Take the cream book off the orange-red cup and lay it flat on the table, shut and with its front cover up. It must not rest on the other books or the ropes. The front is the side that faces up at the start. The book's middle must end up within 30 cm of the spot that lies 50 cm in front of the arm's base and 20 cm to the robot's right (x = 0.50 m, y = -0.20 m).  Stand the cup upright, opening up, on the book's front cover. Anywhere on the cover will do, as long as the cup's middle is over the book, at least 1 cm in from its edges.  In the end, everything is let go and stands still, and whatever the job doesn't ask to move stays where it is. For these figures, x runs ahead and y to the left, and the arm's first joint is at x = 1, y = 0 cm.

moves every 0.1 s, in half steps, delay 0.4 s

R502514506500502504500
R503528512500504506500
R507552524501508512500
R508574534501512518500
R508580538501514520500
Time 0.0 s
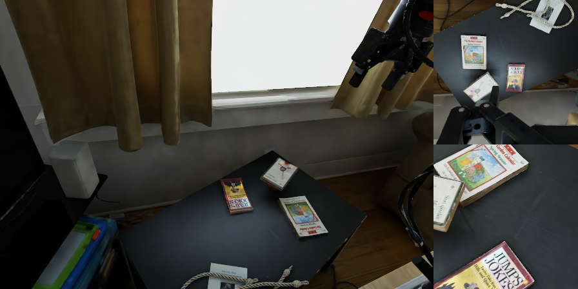C537 R581551369486599504405487473088e624477252

R510586540499514522500
R510588542499512522500
R512590546501512522500
R508566534501508516500
R508568534501508516500
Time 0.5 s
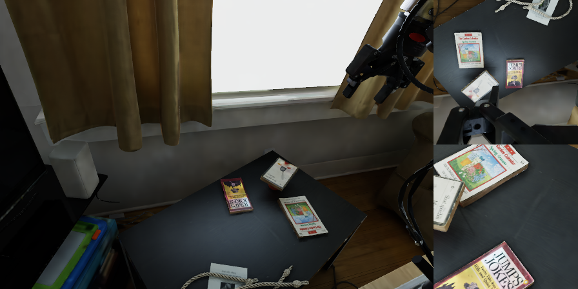C537 R582564375477597507404479481088e624476256

R504570538501510518500
R504582544501512522500
R504566534501508518500
R506572536501508516500
R506574540501508516500
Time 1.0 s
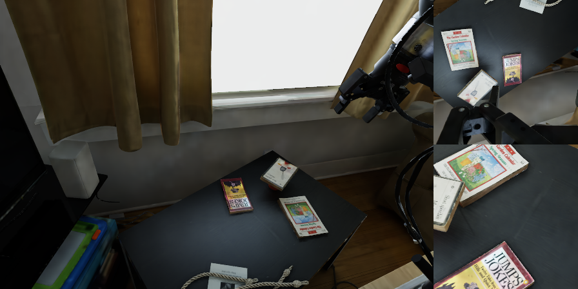C537 R584575380468594510406470488088e624473263

R506584544503510520500
R506568534501508514500
R510576538501508512500
R510578542503510514500
R512584552503512516500
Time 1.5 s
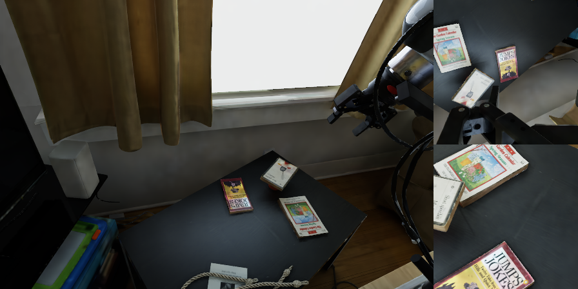C537 R585589386456589514410457495088e624470277

R516568545502508510500
R520574551502508506500
R518578555502508508500
R515588559503510512500
R516572549502506508500
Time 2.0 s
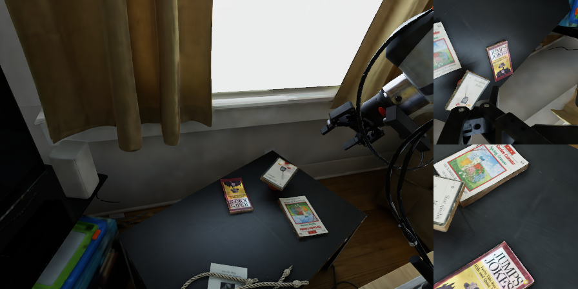C537 R586602390448583518416446502088e619469294

R518578553502506508500
R516582555502508510500
R517590559503510514500
R520574549502506510500
R524582549502506510500
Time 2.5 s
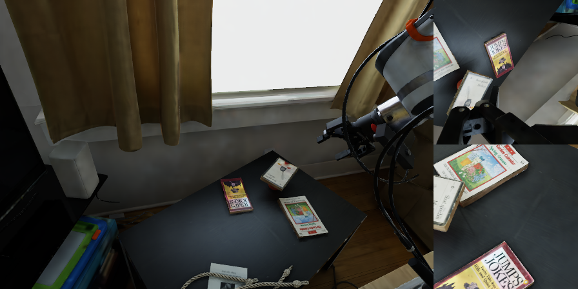C537 R587614396442578523421439507088e607472312

R518586551503508512500
R514594555505512516500
R514578545503508512500
R516584545503508512500
R514586549503510516500
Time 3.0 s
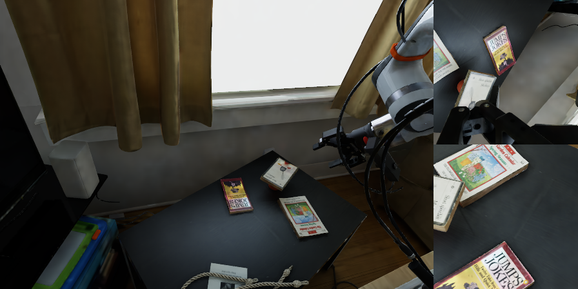C537 R589626402437572527428432512088e595481330

R512592555505512518500
R512576544505508514500
R514582543505510514500
R514584547505510516500
R512590555505512520500
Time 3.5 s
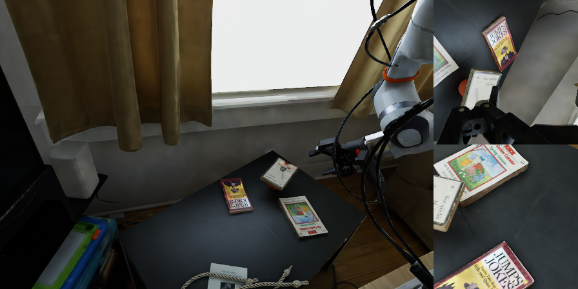C537 R591639409432566533435426517088e592493345

R512574544505510516500
R514580545505510516500
R512584548505512518500
R510588554507512520500
R510572544507510516500
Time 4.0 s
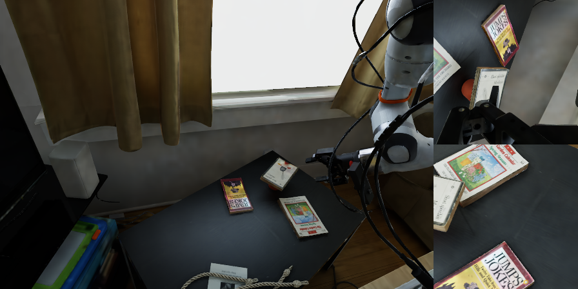C537 R593651414429560537443420520088e593506356

R512570540505508514500
R512562540505508514500
R508556542507508514500
R508550540505510514500
R508546534505508512500
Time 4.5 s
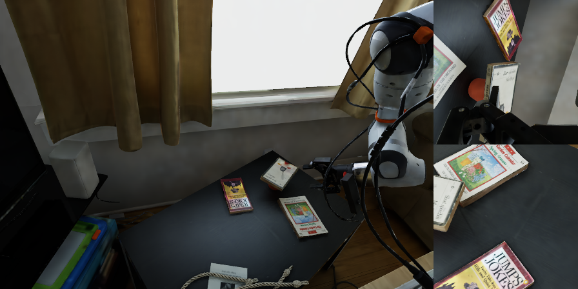C537 R595664419427553542452415524088e598521364

R505538530504508510500
R505530528502506510500
R503524526502506510500
R505522524502506508500
R505520524502508510500
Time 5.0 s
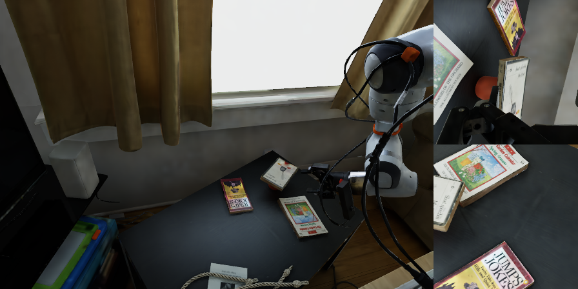C537 R596673423426548546458412524088e602531368

R505520524502508510500
R505516522502506508500
R505512518500506506500
R503506516500504506500
R501504516500504506500
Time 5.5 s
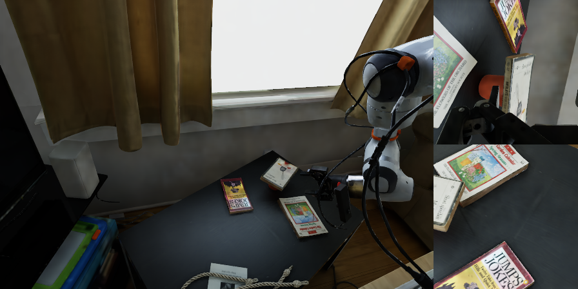C537 R596676425425546548461411524088e604535369

R501502516500504506500
R503502514500504506500
R503502512500504504500
R502502508
R502502504
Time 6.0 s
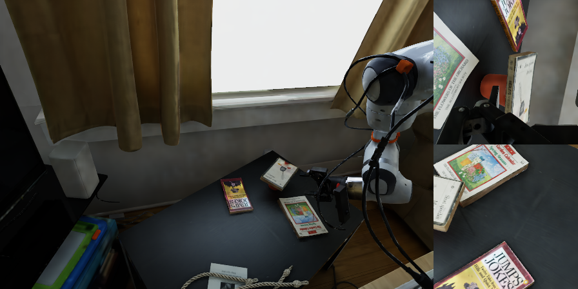C537 R596677426425545548462411524088e605537369

hold
hold
hold
hold
R498504500502500504500
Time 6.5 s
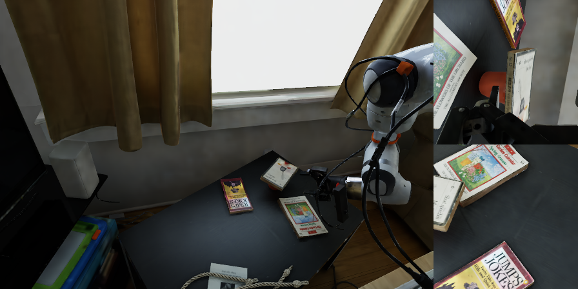C537 R597677427425544550464410524088e606538369

R496508502504500506500
R494522508511500516500
R493536512515500521500
R491552518521500529500
R489564521528500535500
R477564529527498531500
R464560536527498527500
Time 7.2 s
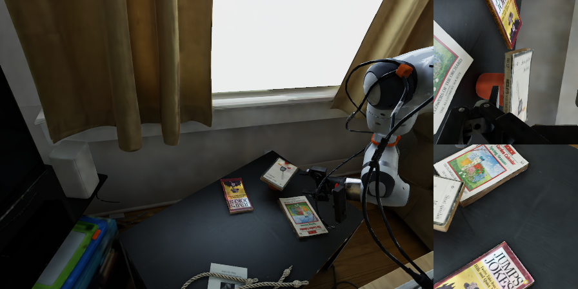C537 R595678428423538551470407522088e609544369

R450544542521498517500
R440526547517496511500
R444512543512496505500
R454506536508496502500
R473506523506496498460e502514496
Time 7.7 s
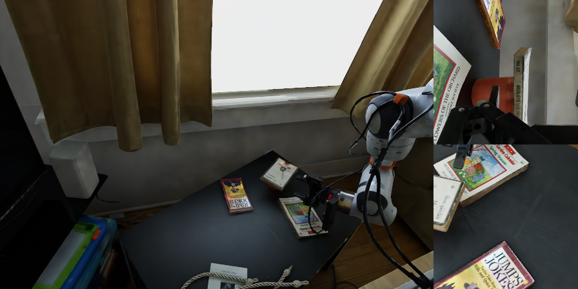C537 R590687433418514556490401511088e617562368

R487510513502496496460e504508498
R494512504500498494460
R498512500500496494460
R500512496500496496460
R500512496500496496460
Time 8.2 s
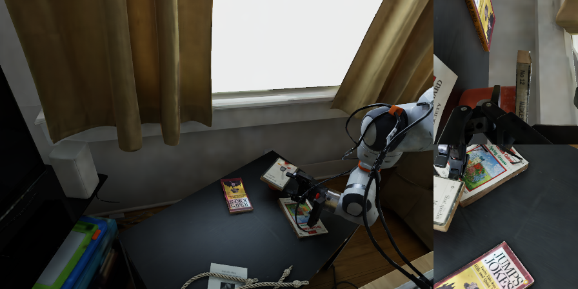C537 R583687438418508556494400506075e617568367

R498510494500496496460
R498506496500496498461
R496502498502498498471
R498500498502498498480
R498498498502500498484
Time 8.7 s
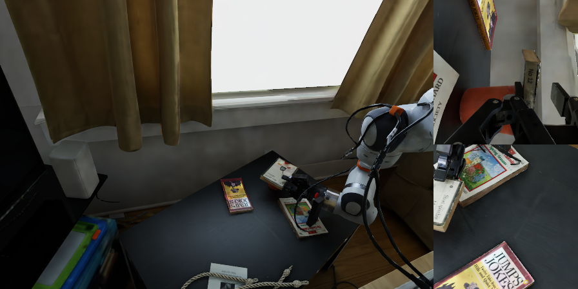C537 R583688438417510556492401507025e617569367

R500498498502500500484
R500498498500500500484
hold
hold
hold
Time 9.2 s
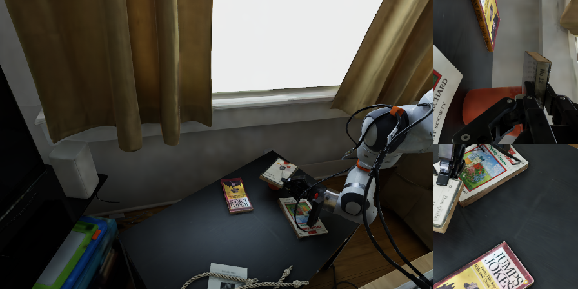C537 R583689438417510555492401506016e618568367

hold
R502480496
R506462494
R510444492
R512428491
R512432493
R508444494
R506460492
R504472490
R504478490
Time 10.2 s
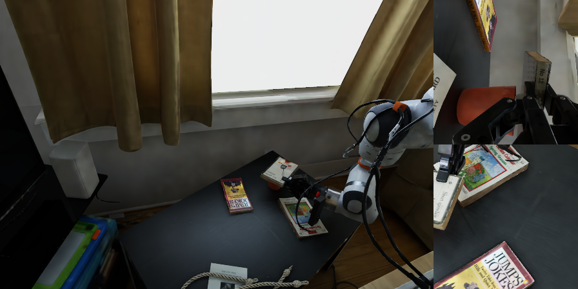C537 R584685438417511555491401506016e618565368

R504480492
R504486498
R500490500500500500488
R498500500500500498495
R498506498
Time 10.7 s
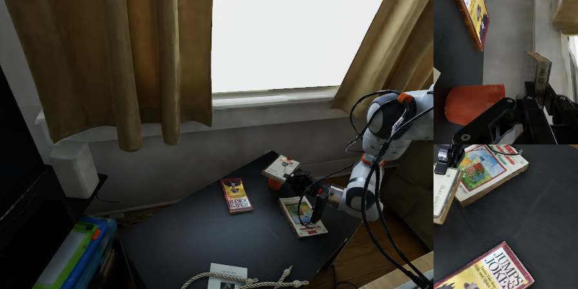C537 R584680437417510555492400506009e618560369

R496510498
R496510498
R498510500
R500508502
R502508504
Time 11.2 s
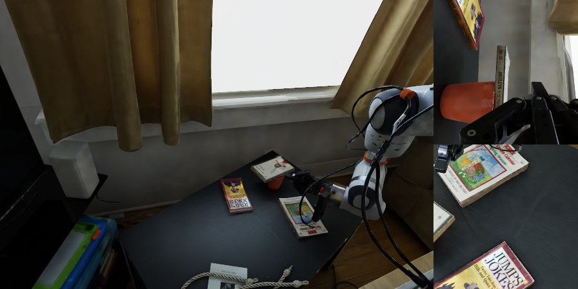C537 R584678437417510555492400506000e618558369

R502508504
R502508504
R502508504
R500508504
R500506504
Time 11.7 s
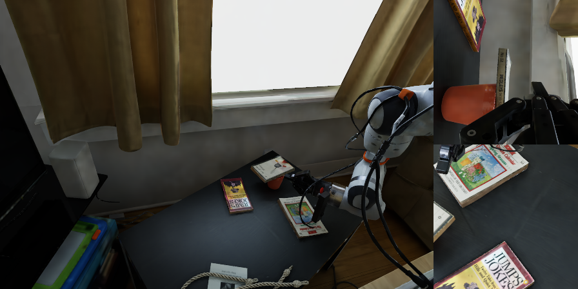C537 R584679436417510555492401506000e618558369

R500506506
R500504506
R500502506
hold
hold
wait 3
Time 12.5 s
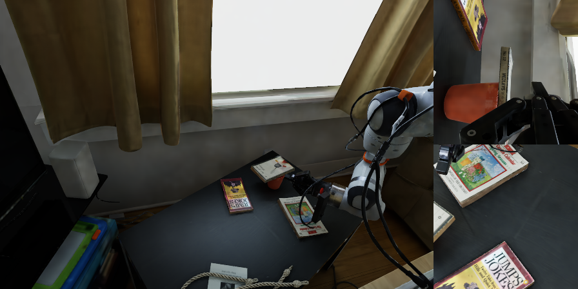C537 R584680437417510555491401506000e618559369

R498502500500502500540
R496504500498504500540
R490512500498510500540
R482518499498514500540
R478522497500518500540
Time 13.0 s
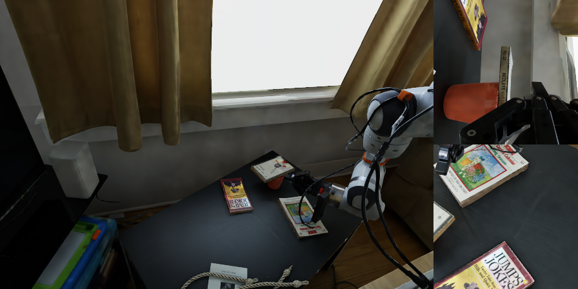C537 R584680437417510555491401506007e617560369

R474524493500520500539
R476522493500520500530
R480518493500520498522
R486512493500516498513
R488508495500514498500
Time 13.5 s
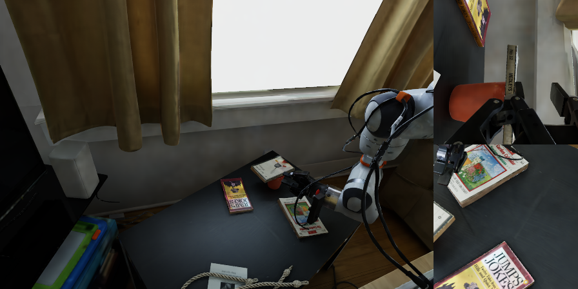C537 R581684438423511562492401507051e616561369

R490506494500512498500
R488506497500512498500
R490504494500510500500
R490502494500510500500e512494499
R492502494500508500500
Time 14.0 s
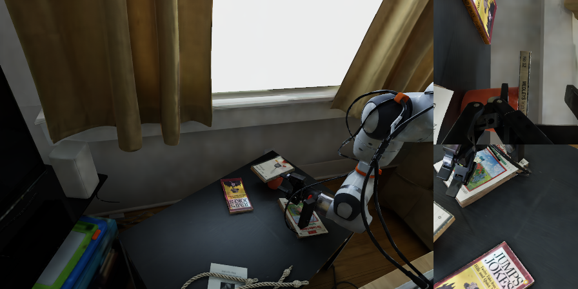C537 R579688438428512569492401508068e615563369

R494498496500508500500
R500494498500506500500
R504492498
R506490498
R506490498
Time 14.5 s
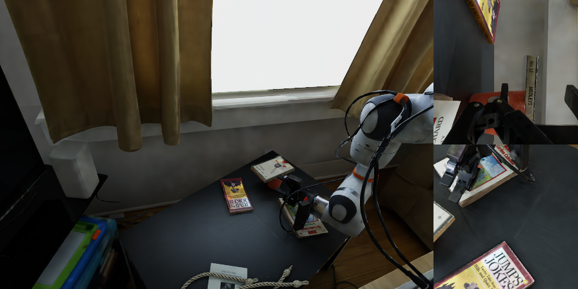C537 R577690438431512572492401509068e614564368

R504490498
R504490498
R502490498
R500490498
R498490500
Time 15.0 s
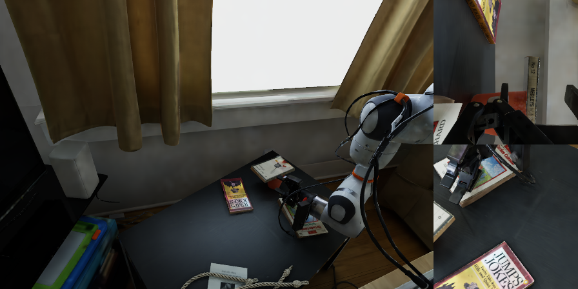C537 R577690438432512573492401509068e615564368

R496492500
R496494500
R498498498
R498500496
R498502496
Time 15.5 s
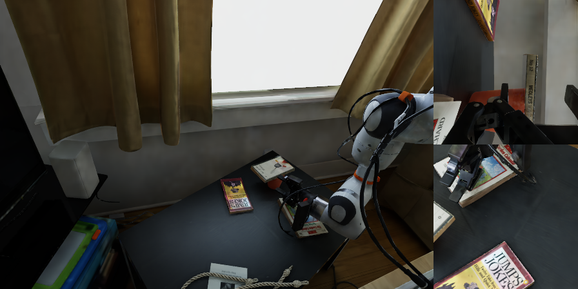C537 R577689438433512574492401509068e616563368

R498504496
R498502498
hold
hold
hold
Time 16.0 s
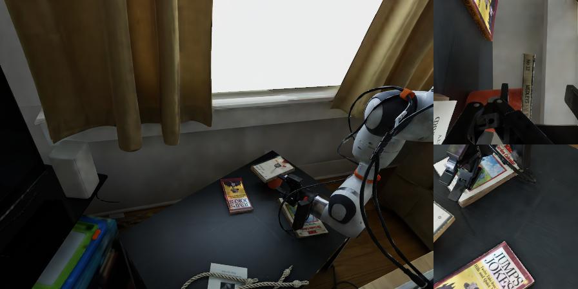C537 R577688438433512574492401510068e616562369

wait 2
R492502508
R487504515
R475506525
R464508536502500502500
R456510542
R454512546
R462516544
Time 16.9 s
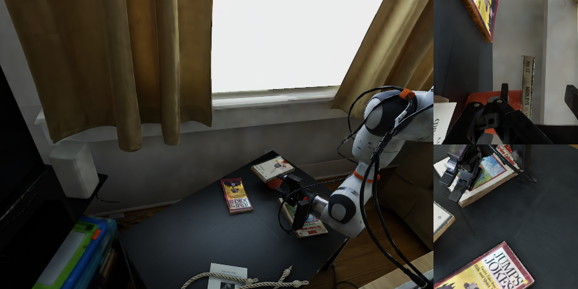C537 R576688438433512573492401509068e616562369

R470520539500506506500
R483520531500506506500
R495522522498508506500
R501520516498508506460
R503518514498508506460
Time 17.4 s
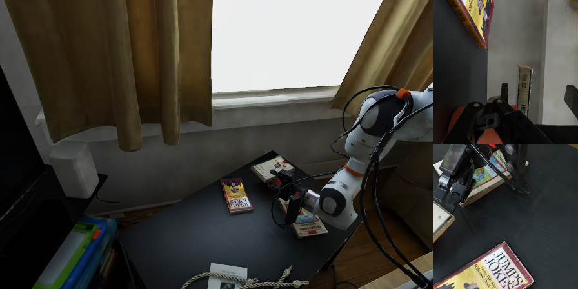C537 R568687444431512571490401507068e613563369

R503516514498508506460
R503514514498508506460
R500512510498506504460
R498510506498504504463
R498506504498502502472
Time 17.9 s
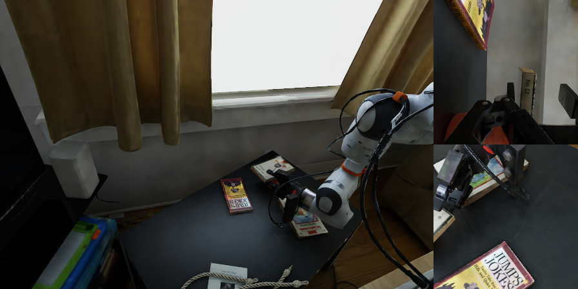C537 R568688445431511572491401507046e612565368

R498500502500500500481
R500498500500498500484
R500498498500498500484
R502498498500498500484
hold
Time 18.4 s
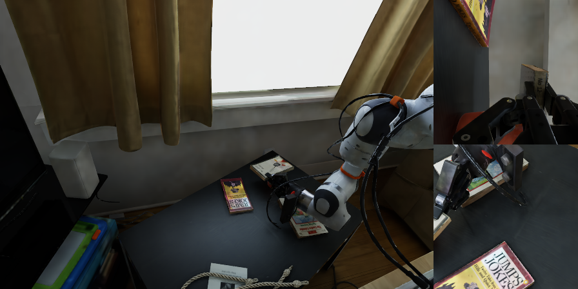C537 R568690447433510574493401507016e612567368

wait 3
R504482494
R506464492
R509446488
R509428486
R507432486
R503442486
R501454484
R499466484
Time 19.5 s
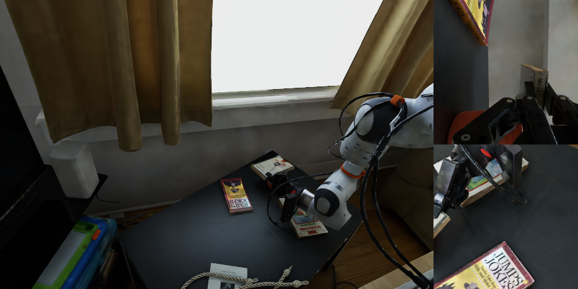C537 R569687447433511574493401508016e612564368

R501476484
R503486486
R504496490
R504500494
R500504498
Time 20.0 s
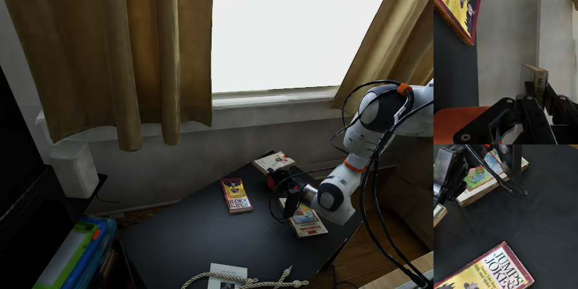C537 R569681446432510573494401508016e612558369

R498504500
R496504504
R496502504
R496502504
R496502504
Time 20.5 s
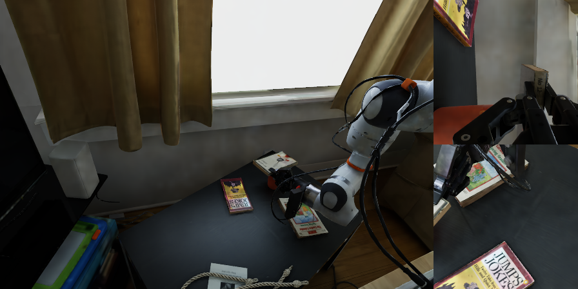C537 R570680445432510573493401508016e613557369

R496502504
R498504504
R500504504
R502504504
R502504504
R502506502
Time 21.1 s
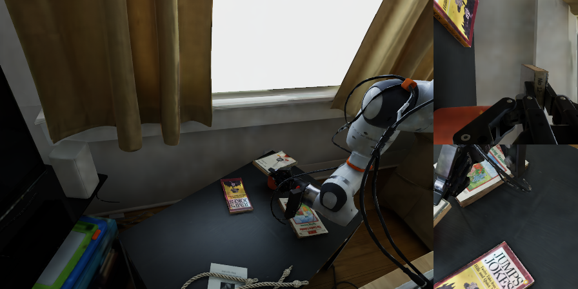C537 R569680445432510573493401508016e613557369

R502506500
R502506500
R502506500
R500506500
hold
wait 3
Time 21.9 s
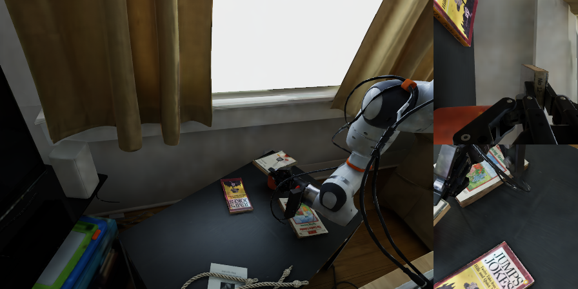C537 R569681445432510573493400507016e613557369

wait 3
R503500488498498498490
R507500476496494496490
R514498445494484492490
R520496419494476490490
R524492417494474490490
R528480409494472490490
R526472405494472490490
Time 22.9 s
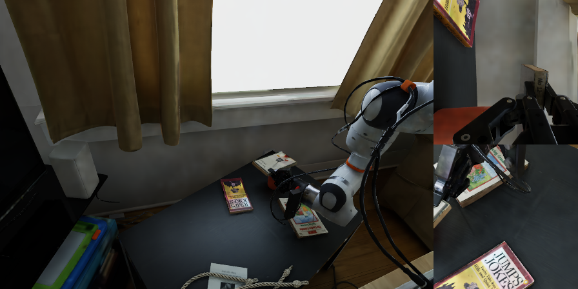C537 R569682442430512570492401508016e613557369

R523468397491470488490
R516466419494476492490
R516466417494476490490
R514466411494472490490
R515468397493468488490
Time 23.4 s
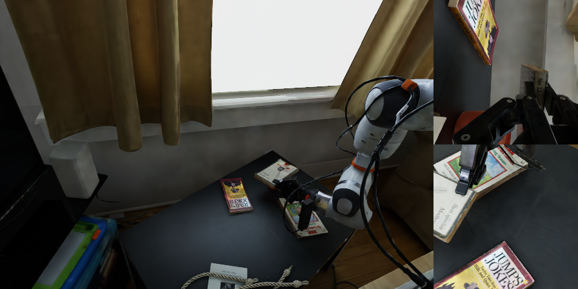C537 R573685428421519558485402511016e614555370

R512468419496476492490
R514468417496476492490
R516468411496474490490
R520468399493468488490
R517466421496476492490
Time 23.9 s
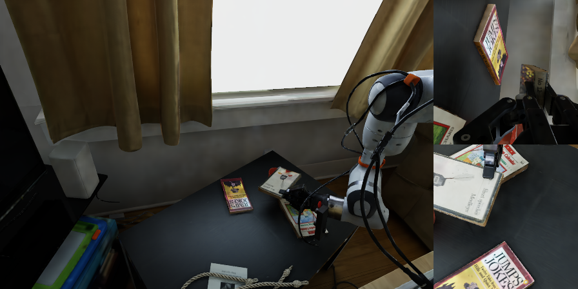C537 R577684413414526543477403512016e614550370

R517464421496476492490e484452499
R516464415496474492490e484452497
R522466403494470490490
R519468425496478490490
R517472423493476488490
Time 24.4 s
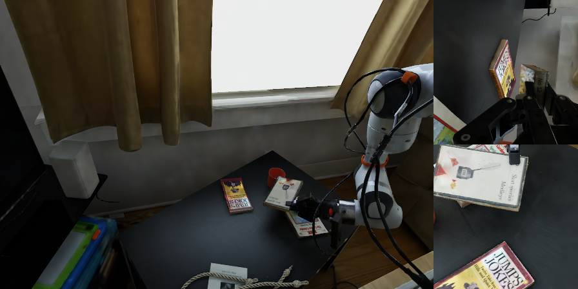C537 R580684400410532530471405511016e613547370

R510476415493472488490
R510480407491468486490
R492500412491468486490
R475516423493468484490
R467522437493470486490
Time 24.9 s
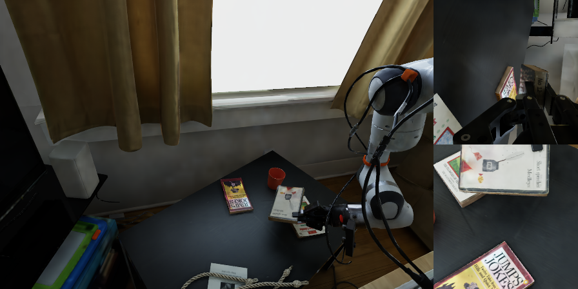C537 R583683385408536514465407510016e611544370

R454536454493474488490
R444548466494476490490
R447552478496482492490
R451560486494486494490e470542497
R460564492494488494490e476548497
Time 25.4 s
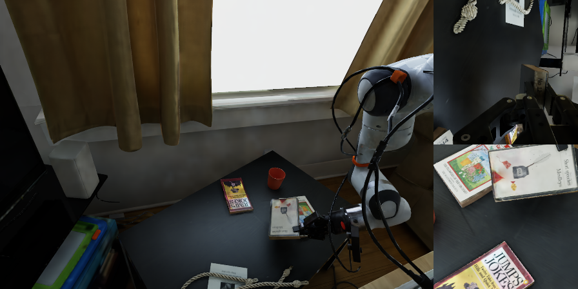C537 R578688372410543494456410506016e603546369

R476558499494494494490
R492548500494498496490
R502530500494500496490
R506516502494500496490
R506510504494502496540
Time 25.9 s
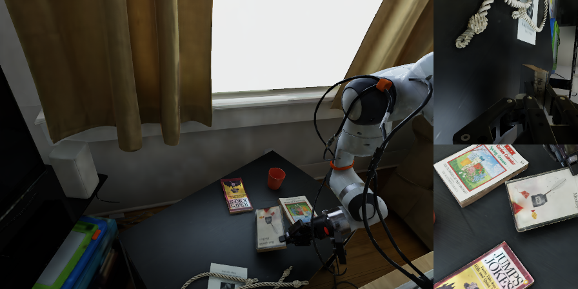C537 R568698370412546486454411501016e598551369

R508506504494502496540
R508506504494502496540
R510508502494502496538
R512510501494502496530
R514512499494502498521
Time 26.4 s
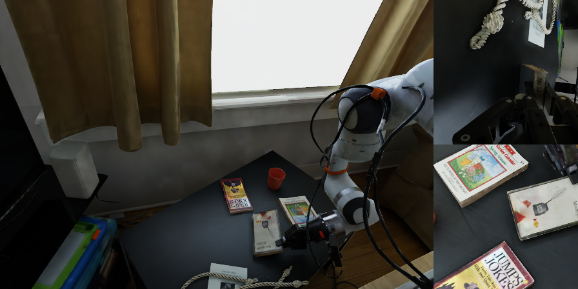C537 R568701370412546485454411501025e597555369

R526510501494502498513
R538506500494502498500
R552502502494502498500
R560498503494502498500e538502504
R560482503494502500500e538488504
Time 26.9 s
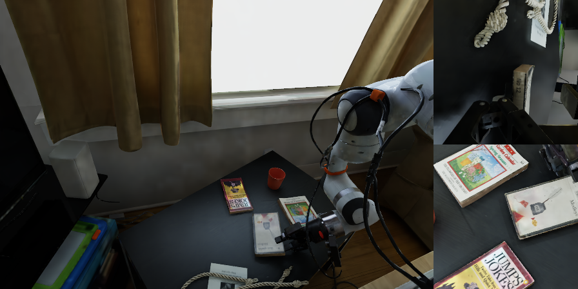C537 R568703370412546485453412501064e598556369

R558466503494504500500
R546452502494504500500
R532436501494502500500
R516438497
R508446496
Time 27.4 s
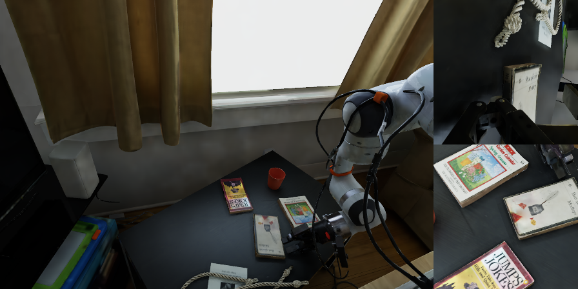C537 R577704370413547485452412501064e602557369

R504458494494502500500
R506466492494502500500
R506472490494502500500
R506476492494500498500
R504482496
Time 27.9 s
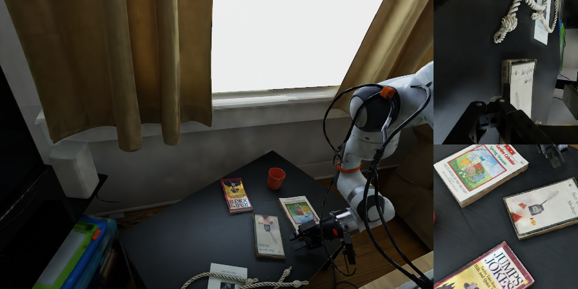C537 R580699371413547485453412501064e604553370

R500488500
R498496500
hold
R500506498
R502506500
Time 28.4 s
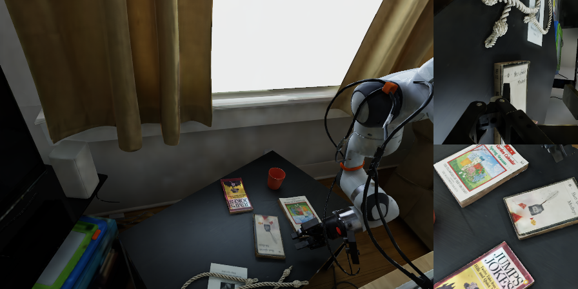C537 R581695370413546485453412504064e604551370

R504506500
R504506502
R502506500
R502506500
R500506500
R500506500
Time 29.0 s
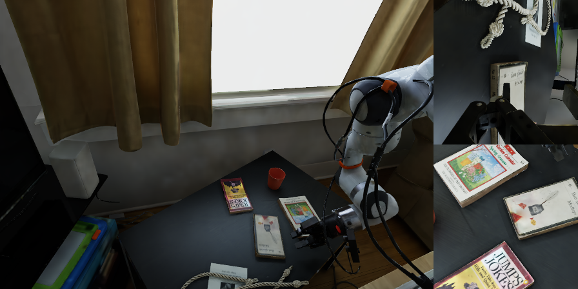C537 R580695370413547484452412504064e603550370

R500506500
R500506502
R500504502
R500504504
R500504506
R500502506
R500502504
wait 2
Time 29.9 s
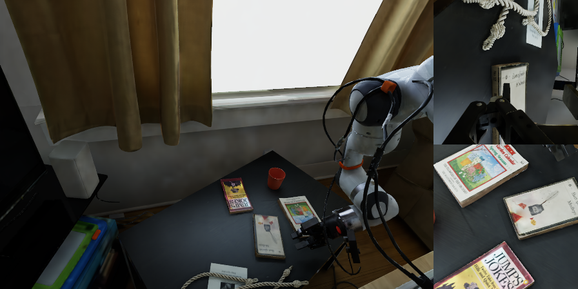C537 R581696370413547484452412504064e603550370

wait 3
R499492514502502496500
R501484530502502490500
R504472556503502480500
R510460580505504470500
R508450590504504464500
R508444594504504460500
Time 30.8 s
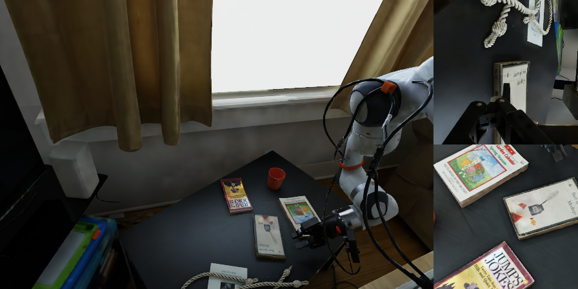C537 R581696372413548484451413503064e602548369

R506442590504506460500
R508444584504506458500
R510452584504508460500
R514460583504508460500
R514466585504510460500
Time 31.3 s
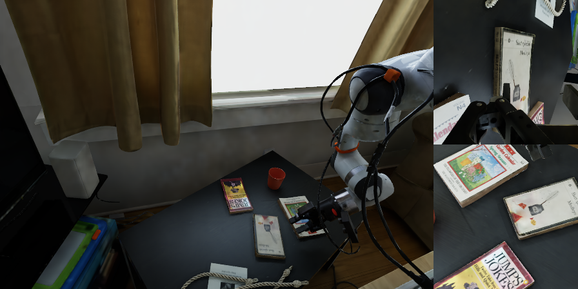C537 R583690389424563487436423500064e596540368

R511474560503508470500e461462482
R511482566503508472500e465476484
R513488571503506472500
R520490585503506468500
R515490565503504474500
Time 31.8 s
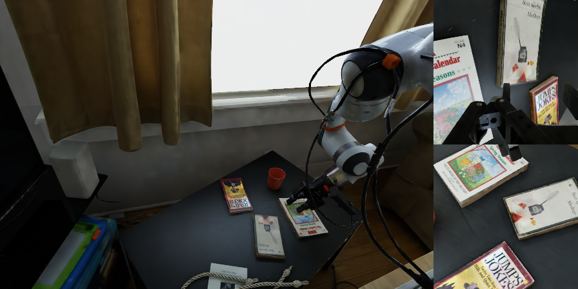C537 R585686403437577490422437500064e588532365

R513496569503502472500
R513506573503502468500
R518512585502502464500
R518516595502502462500
R517520601502502462500
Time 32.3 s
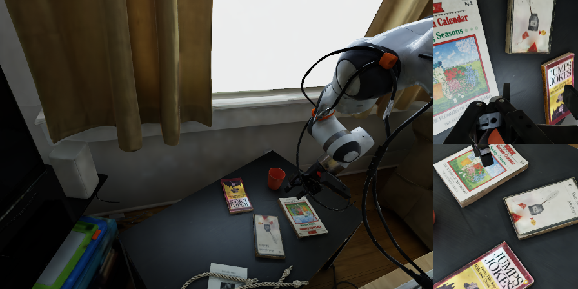C537 R587684418449586495414449501064e583532364

R519522603502504462500
R515520575503502470500
R515520571503502472500
R517518567503502474500e484552499
R517514569505502474500e488550499
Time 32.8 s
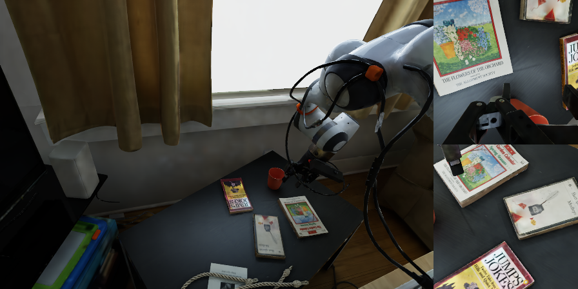C537 R589685433464593496407464501064e579536363

R513510565505502476500
R511508560505502480500
R508506548503502482500
R508506542503502484500
R506504536503502484500
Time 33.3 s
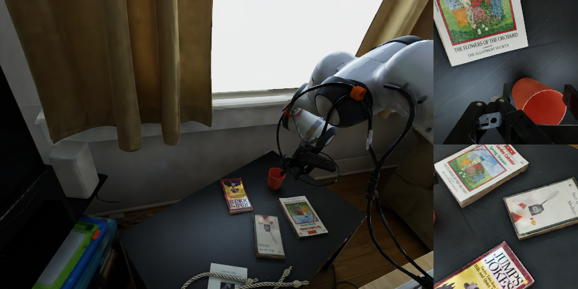C537 R591687444477597498403477502064e577544363

R506504534503502486500
R503502532503502486500
R503500532503502486500
R503500530503500488500
R503498524504500490500
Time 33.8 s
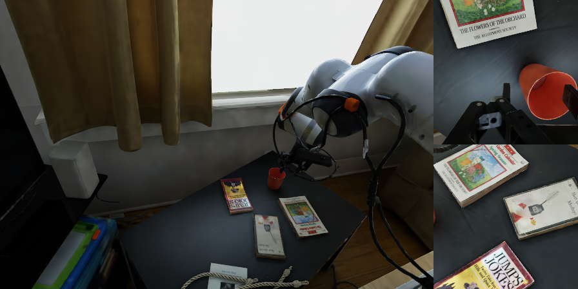C537 R592688449482598499402482502064e577549363

R501498518504500492500
R503496514502502492500
R501496512502502492500
R501494512502502492500
R501494512502500494500
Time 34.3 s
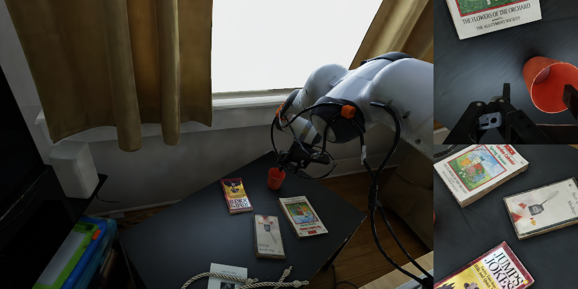C537 R592689452485599499401485502064e577552363

R498496508502500494500
R500498506
hold
hold
hold
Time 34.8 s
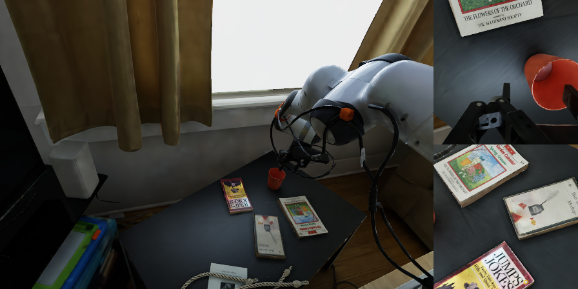C537 R592688453488599500401488502064e576552363

hold
hold
hold
hold
R498510500
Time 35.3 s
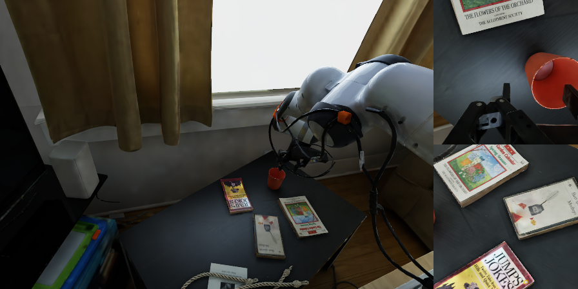C537 R593689454489599500401489502064e575553362

R496520500
R494542502
R490560504
R490564506
R490560506
R492542508502500504460e530532509
R492522510502502504460e526516509
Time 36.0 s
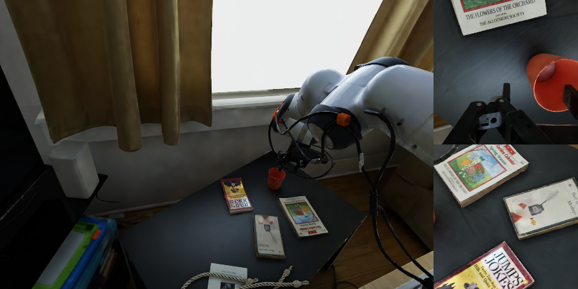C537 R593692453490599500401490502064e576556362

R490508510502502506460
R490498510502502506460
R490496508500500506460
R490498504500500504467
R492498502500500504476
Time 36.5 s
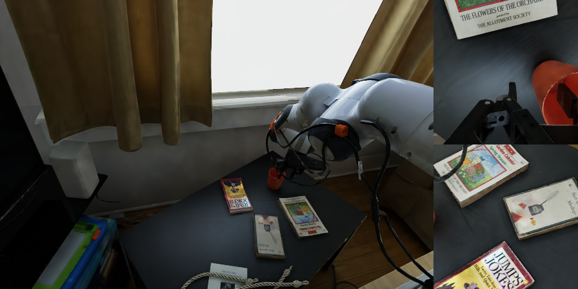C537 R592700453491600500400491502038e579562363

R496498500500502502485
R498498498500500502494
R500498496
R500498496
R500498496
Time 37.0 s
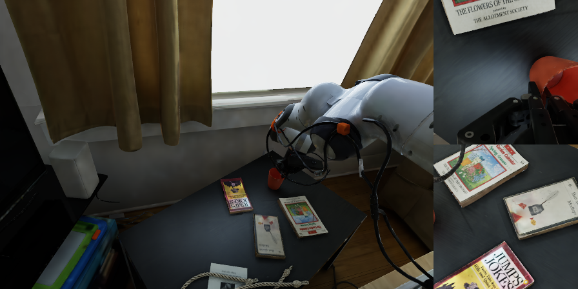C537 R591700455489599501401489502004e580562363

R500498496
R500498496
R500498496
R500498496
R500476496
R502454496
R502432496
R500416496
R498432492
R499454488
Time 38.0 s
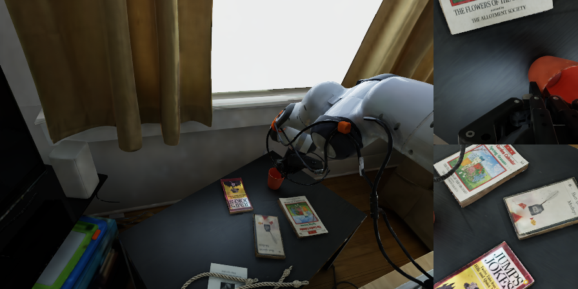C537 R591699455488599501401488503004e580560364

R501476484
R505490484
R505494486
R506494490
R504492494
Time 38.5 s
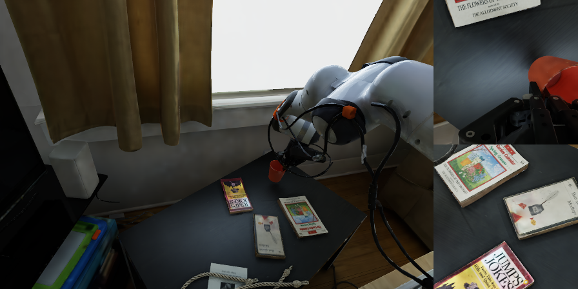C537 R591689456487599502401487503004e578553364

R502490498
R500492500
R500496500
hold
hold
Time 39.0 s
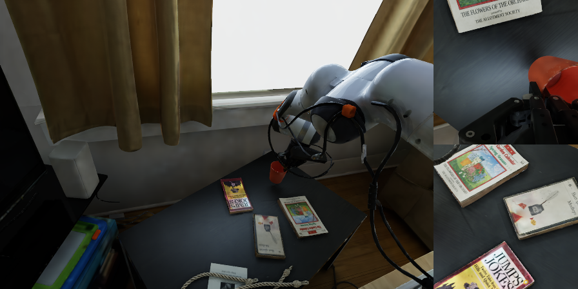C537 R591689454489599500401489502004e577552363

hold
hold
R498502502
R498502504
R498502502
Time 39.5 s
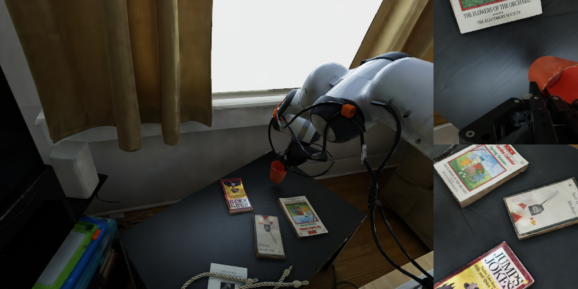C537 R592688454489599500401489502004e577551363

hold
hold
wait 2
R495502486
R493502470
R485502443
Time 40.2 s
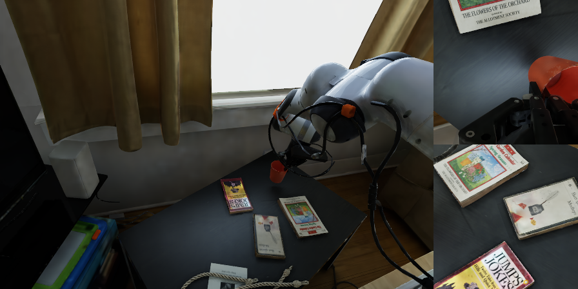C537 R591688453488599500401488502004e575550362

R478498421
R474494411
R472490401
R471486395
R473484391
R480482417
R482482417
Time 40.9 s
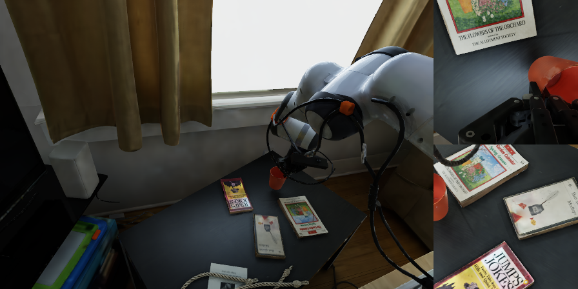C537 R588690441488599499401488502004e570546360

R480482415
R478484405e497434484
R483486423e499444488
R480484421
R478482419
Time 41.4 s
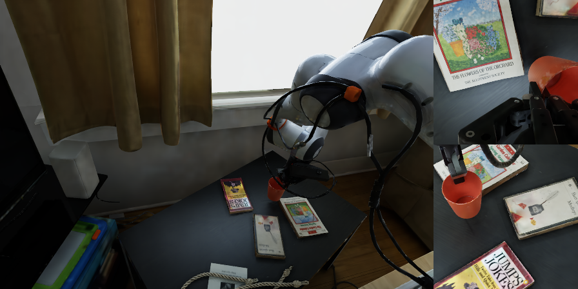C537 R584690425488599499401488502004e565538356

R478482411
R481484427
R481484423
R480484421
R478484415
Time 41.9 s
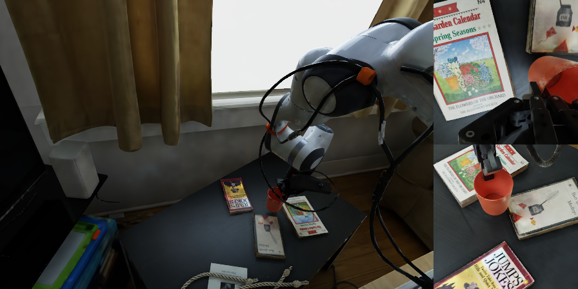C537 R580691410487599499401487502004e564531354

R483484429
R485490437
R488494448
R490498454e504486498
R492500460e504490500
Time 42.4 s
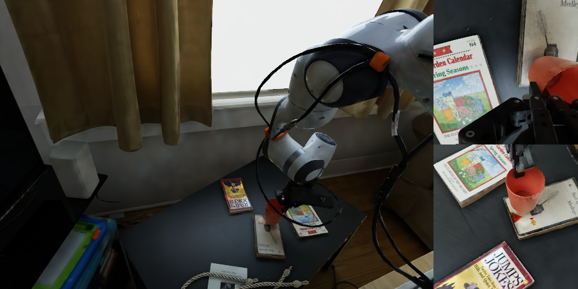C537 R577691396487599499401487503004e562527351

R494500466
R497496478
R500500490
R502504498
R502508502
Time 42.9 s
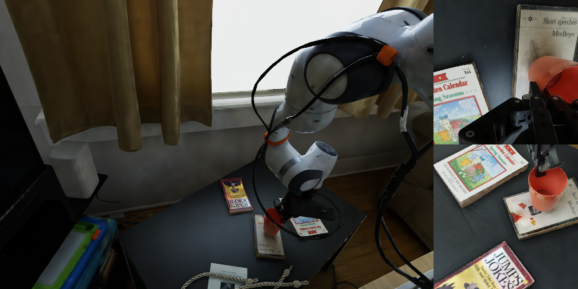C537 R574693388487599499401487502004e561526350

R504514502
R504520502
R504520504
R504518506
R504516508
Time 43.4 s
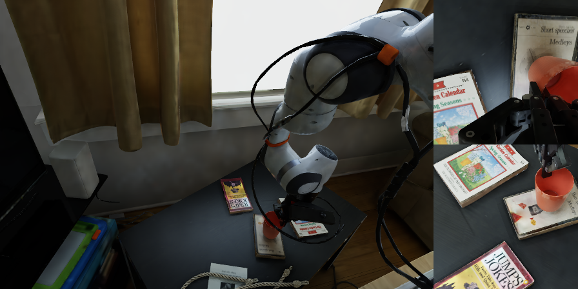C537 R574693386487599500401487502004e561527350

R504514510
R502512510
R502510510
R502508506
R502506504
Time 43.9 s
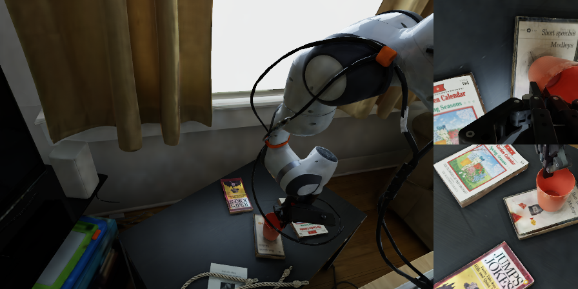C537 R574694385487599500401487502004e561528350

hold
hold
hold
hold
hold
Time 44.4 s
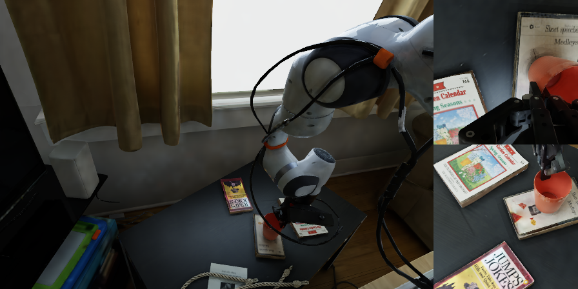C537 R574696386488599500401488502004e561529351

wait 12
R500496500500500500540
R500496500500500500540
R500494500500500500540
R500494500500500500536
R502484498500500500527
R504472498500500500518
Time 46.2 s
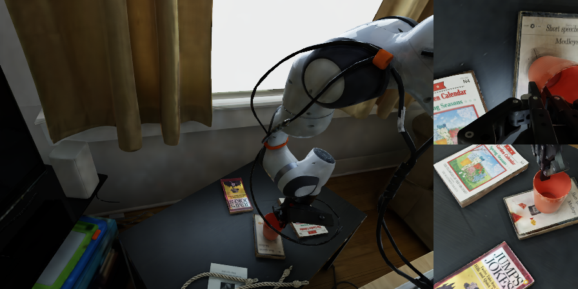C537 R575696386489599501401489502015e561529351

R508440498500500500510
R512412495
R514388495
R516374493
R514388491
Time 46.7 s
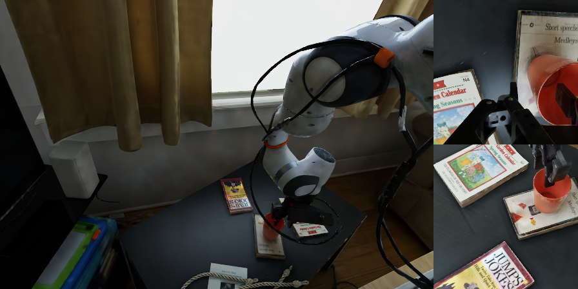C537 R575693387489599501401489502051e562525350

R511410485
R509444482494504500500
R509470482494504498500
R507488484494502498500
R507496488494502498500
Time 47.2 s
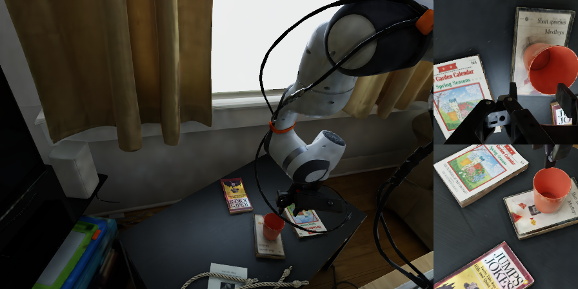C537 R576677389488599503401488501051e565513347

R506498490
R506498492
R502498494
R500498494
R498498496
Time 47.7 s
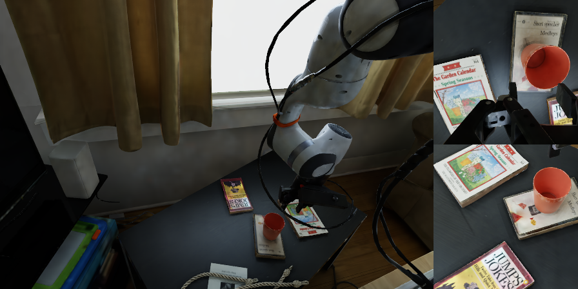C537 R577673387488599502401488501051e567508345

hold
hold
hold
hold
hold
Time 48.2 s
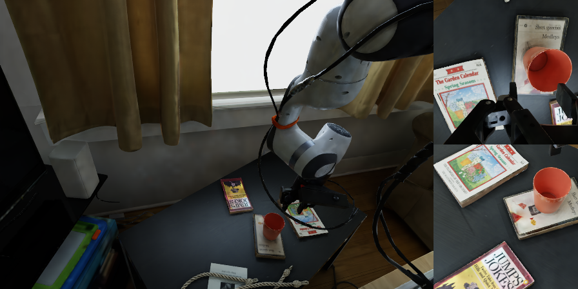C537 R577673386489599500401489502051e566508344

hold
hold
hold
hold
hold
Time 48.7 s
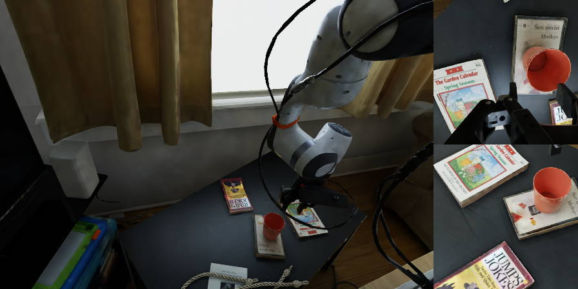C537 R577673386488599500401488503051e566508344

hold
hold
hold
hold
hold
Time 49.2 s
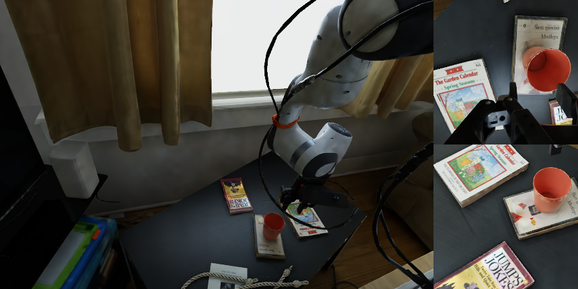C537 R577673386489599500401489503051e566508344

hold
hold
hold
hold
hold
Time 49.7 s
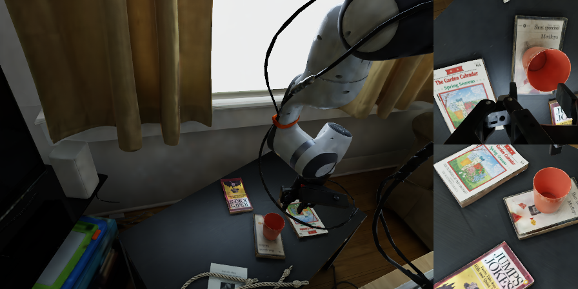C537 R577673386489599500401489503051e566508344

done
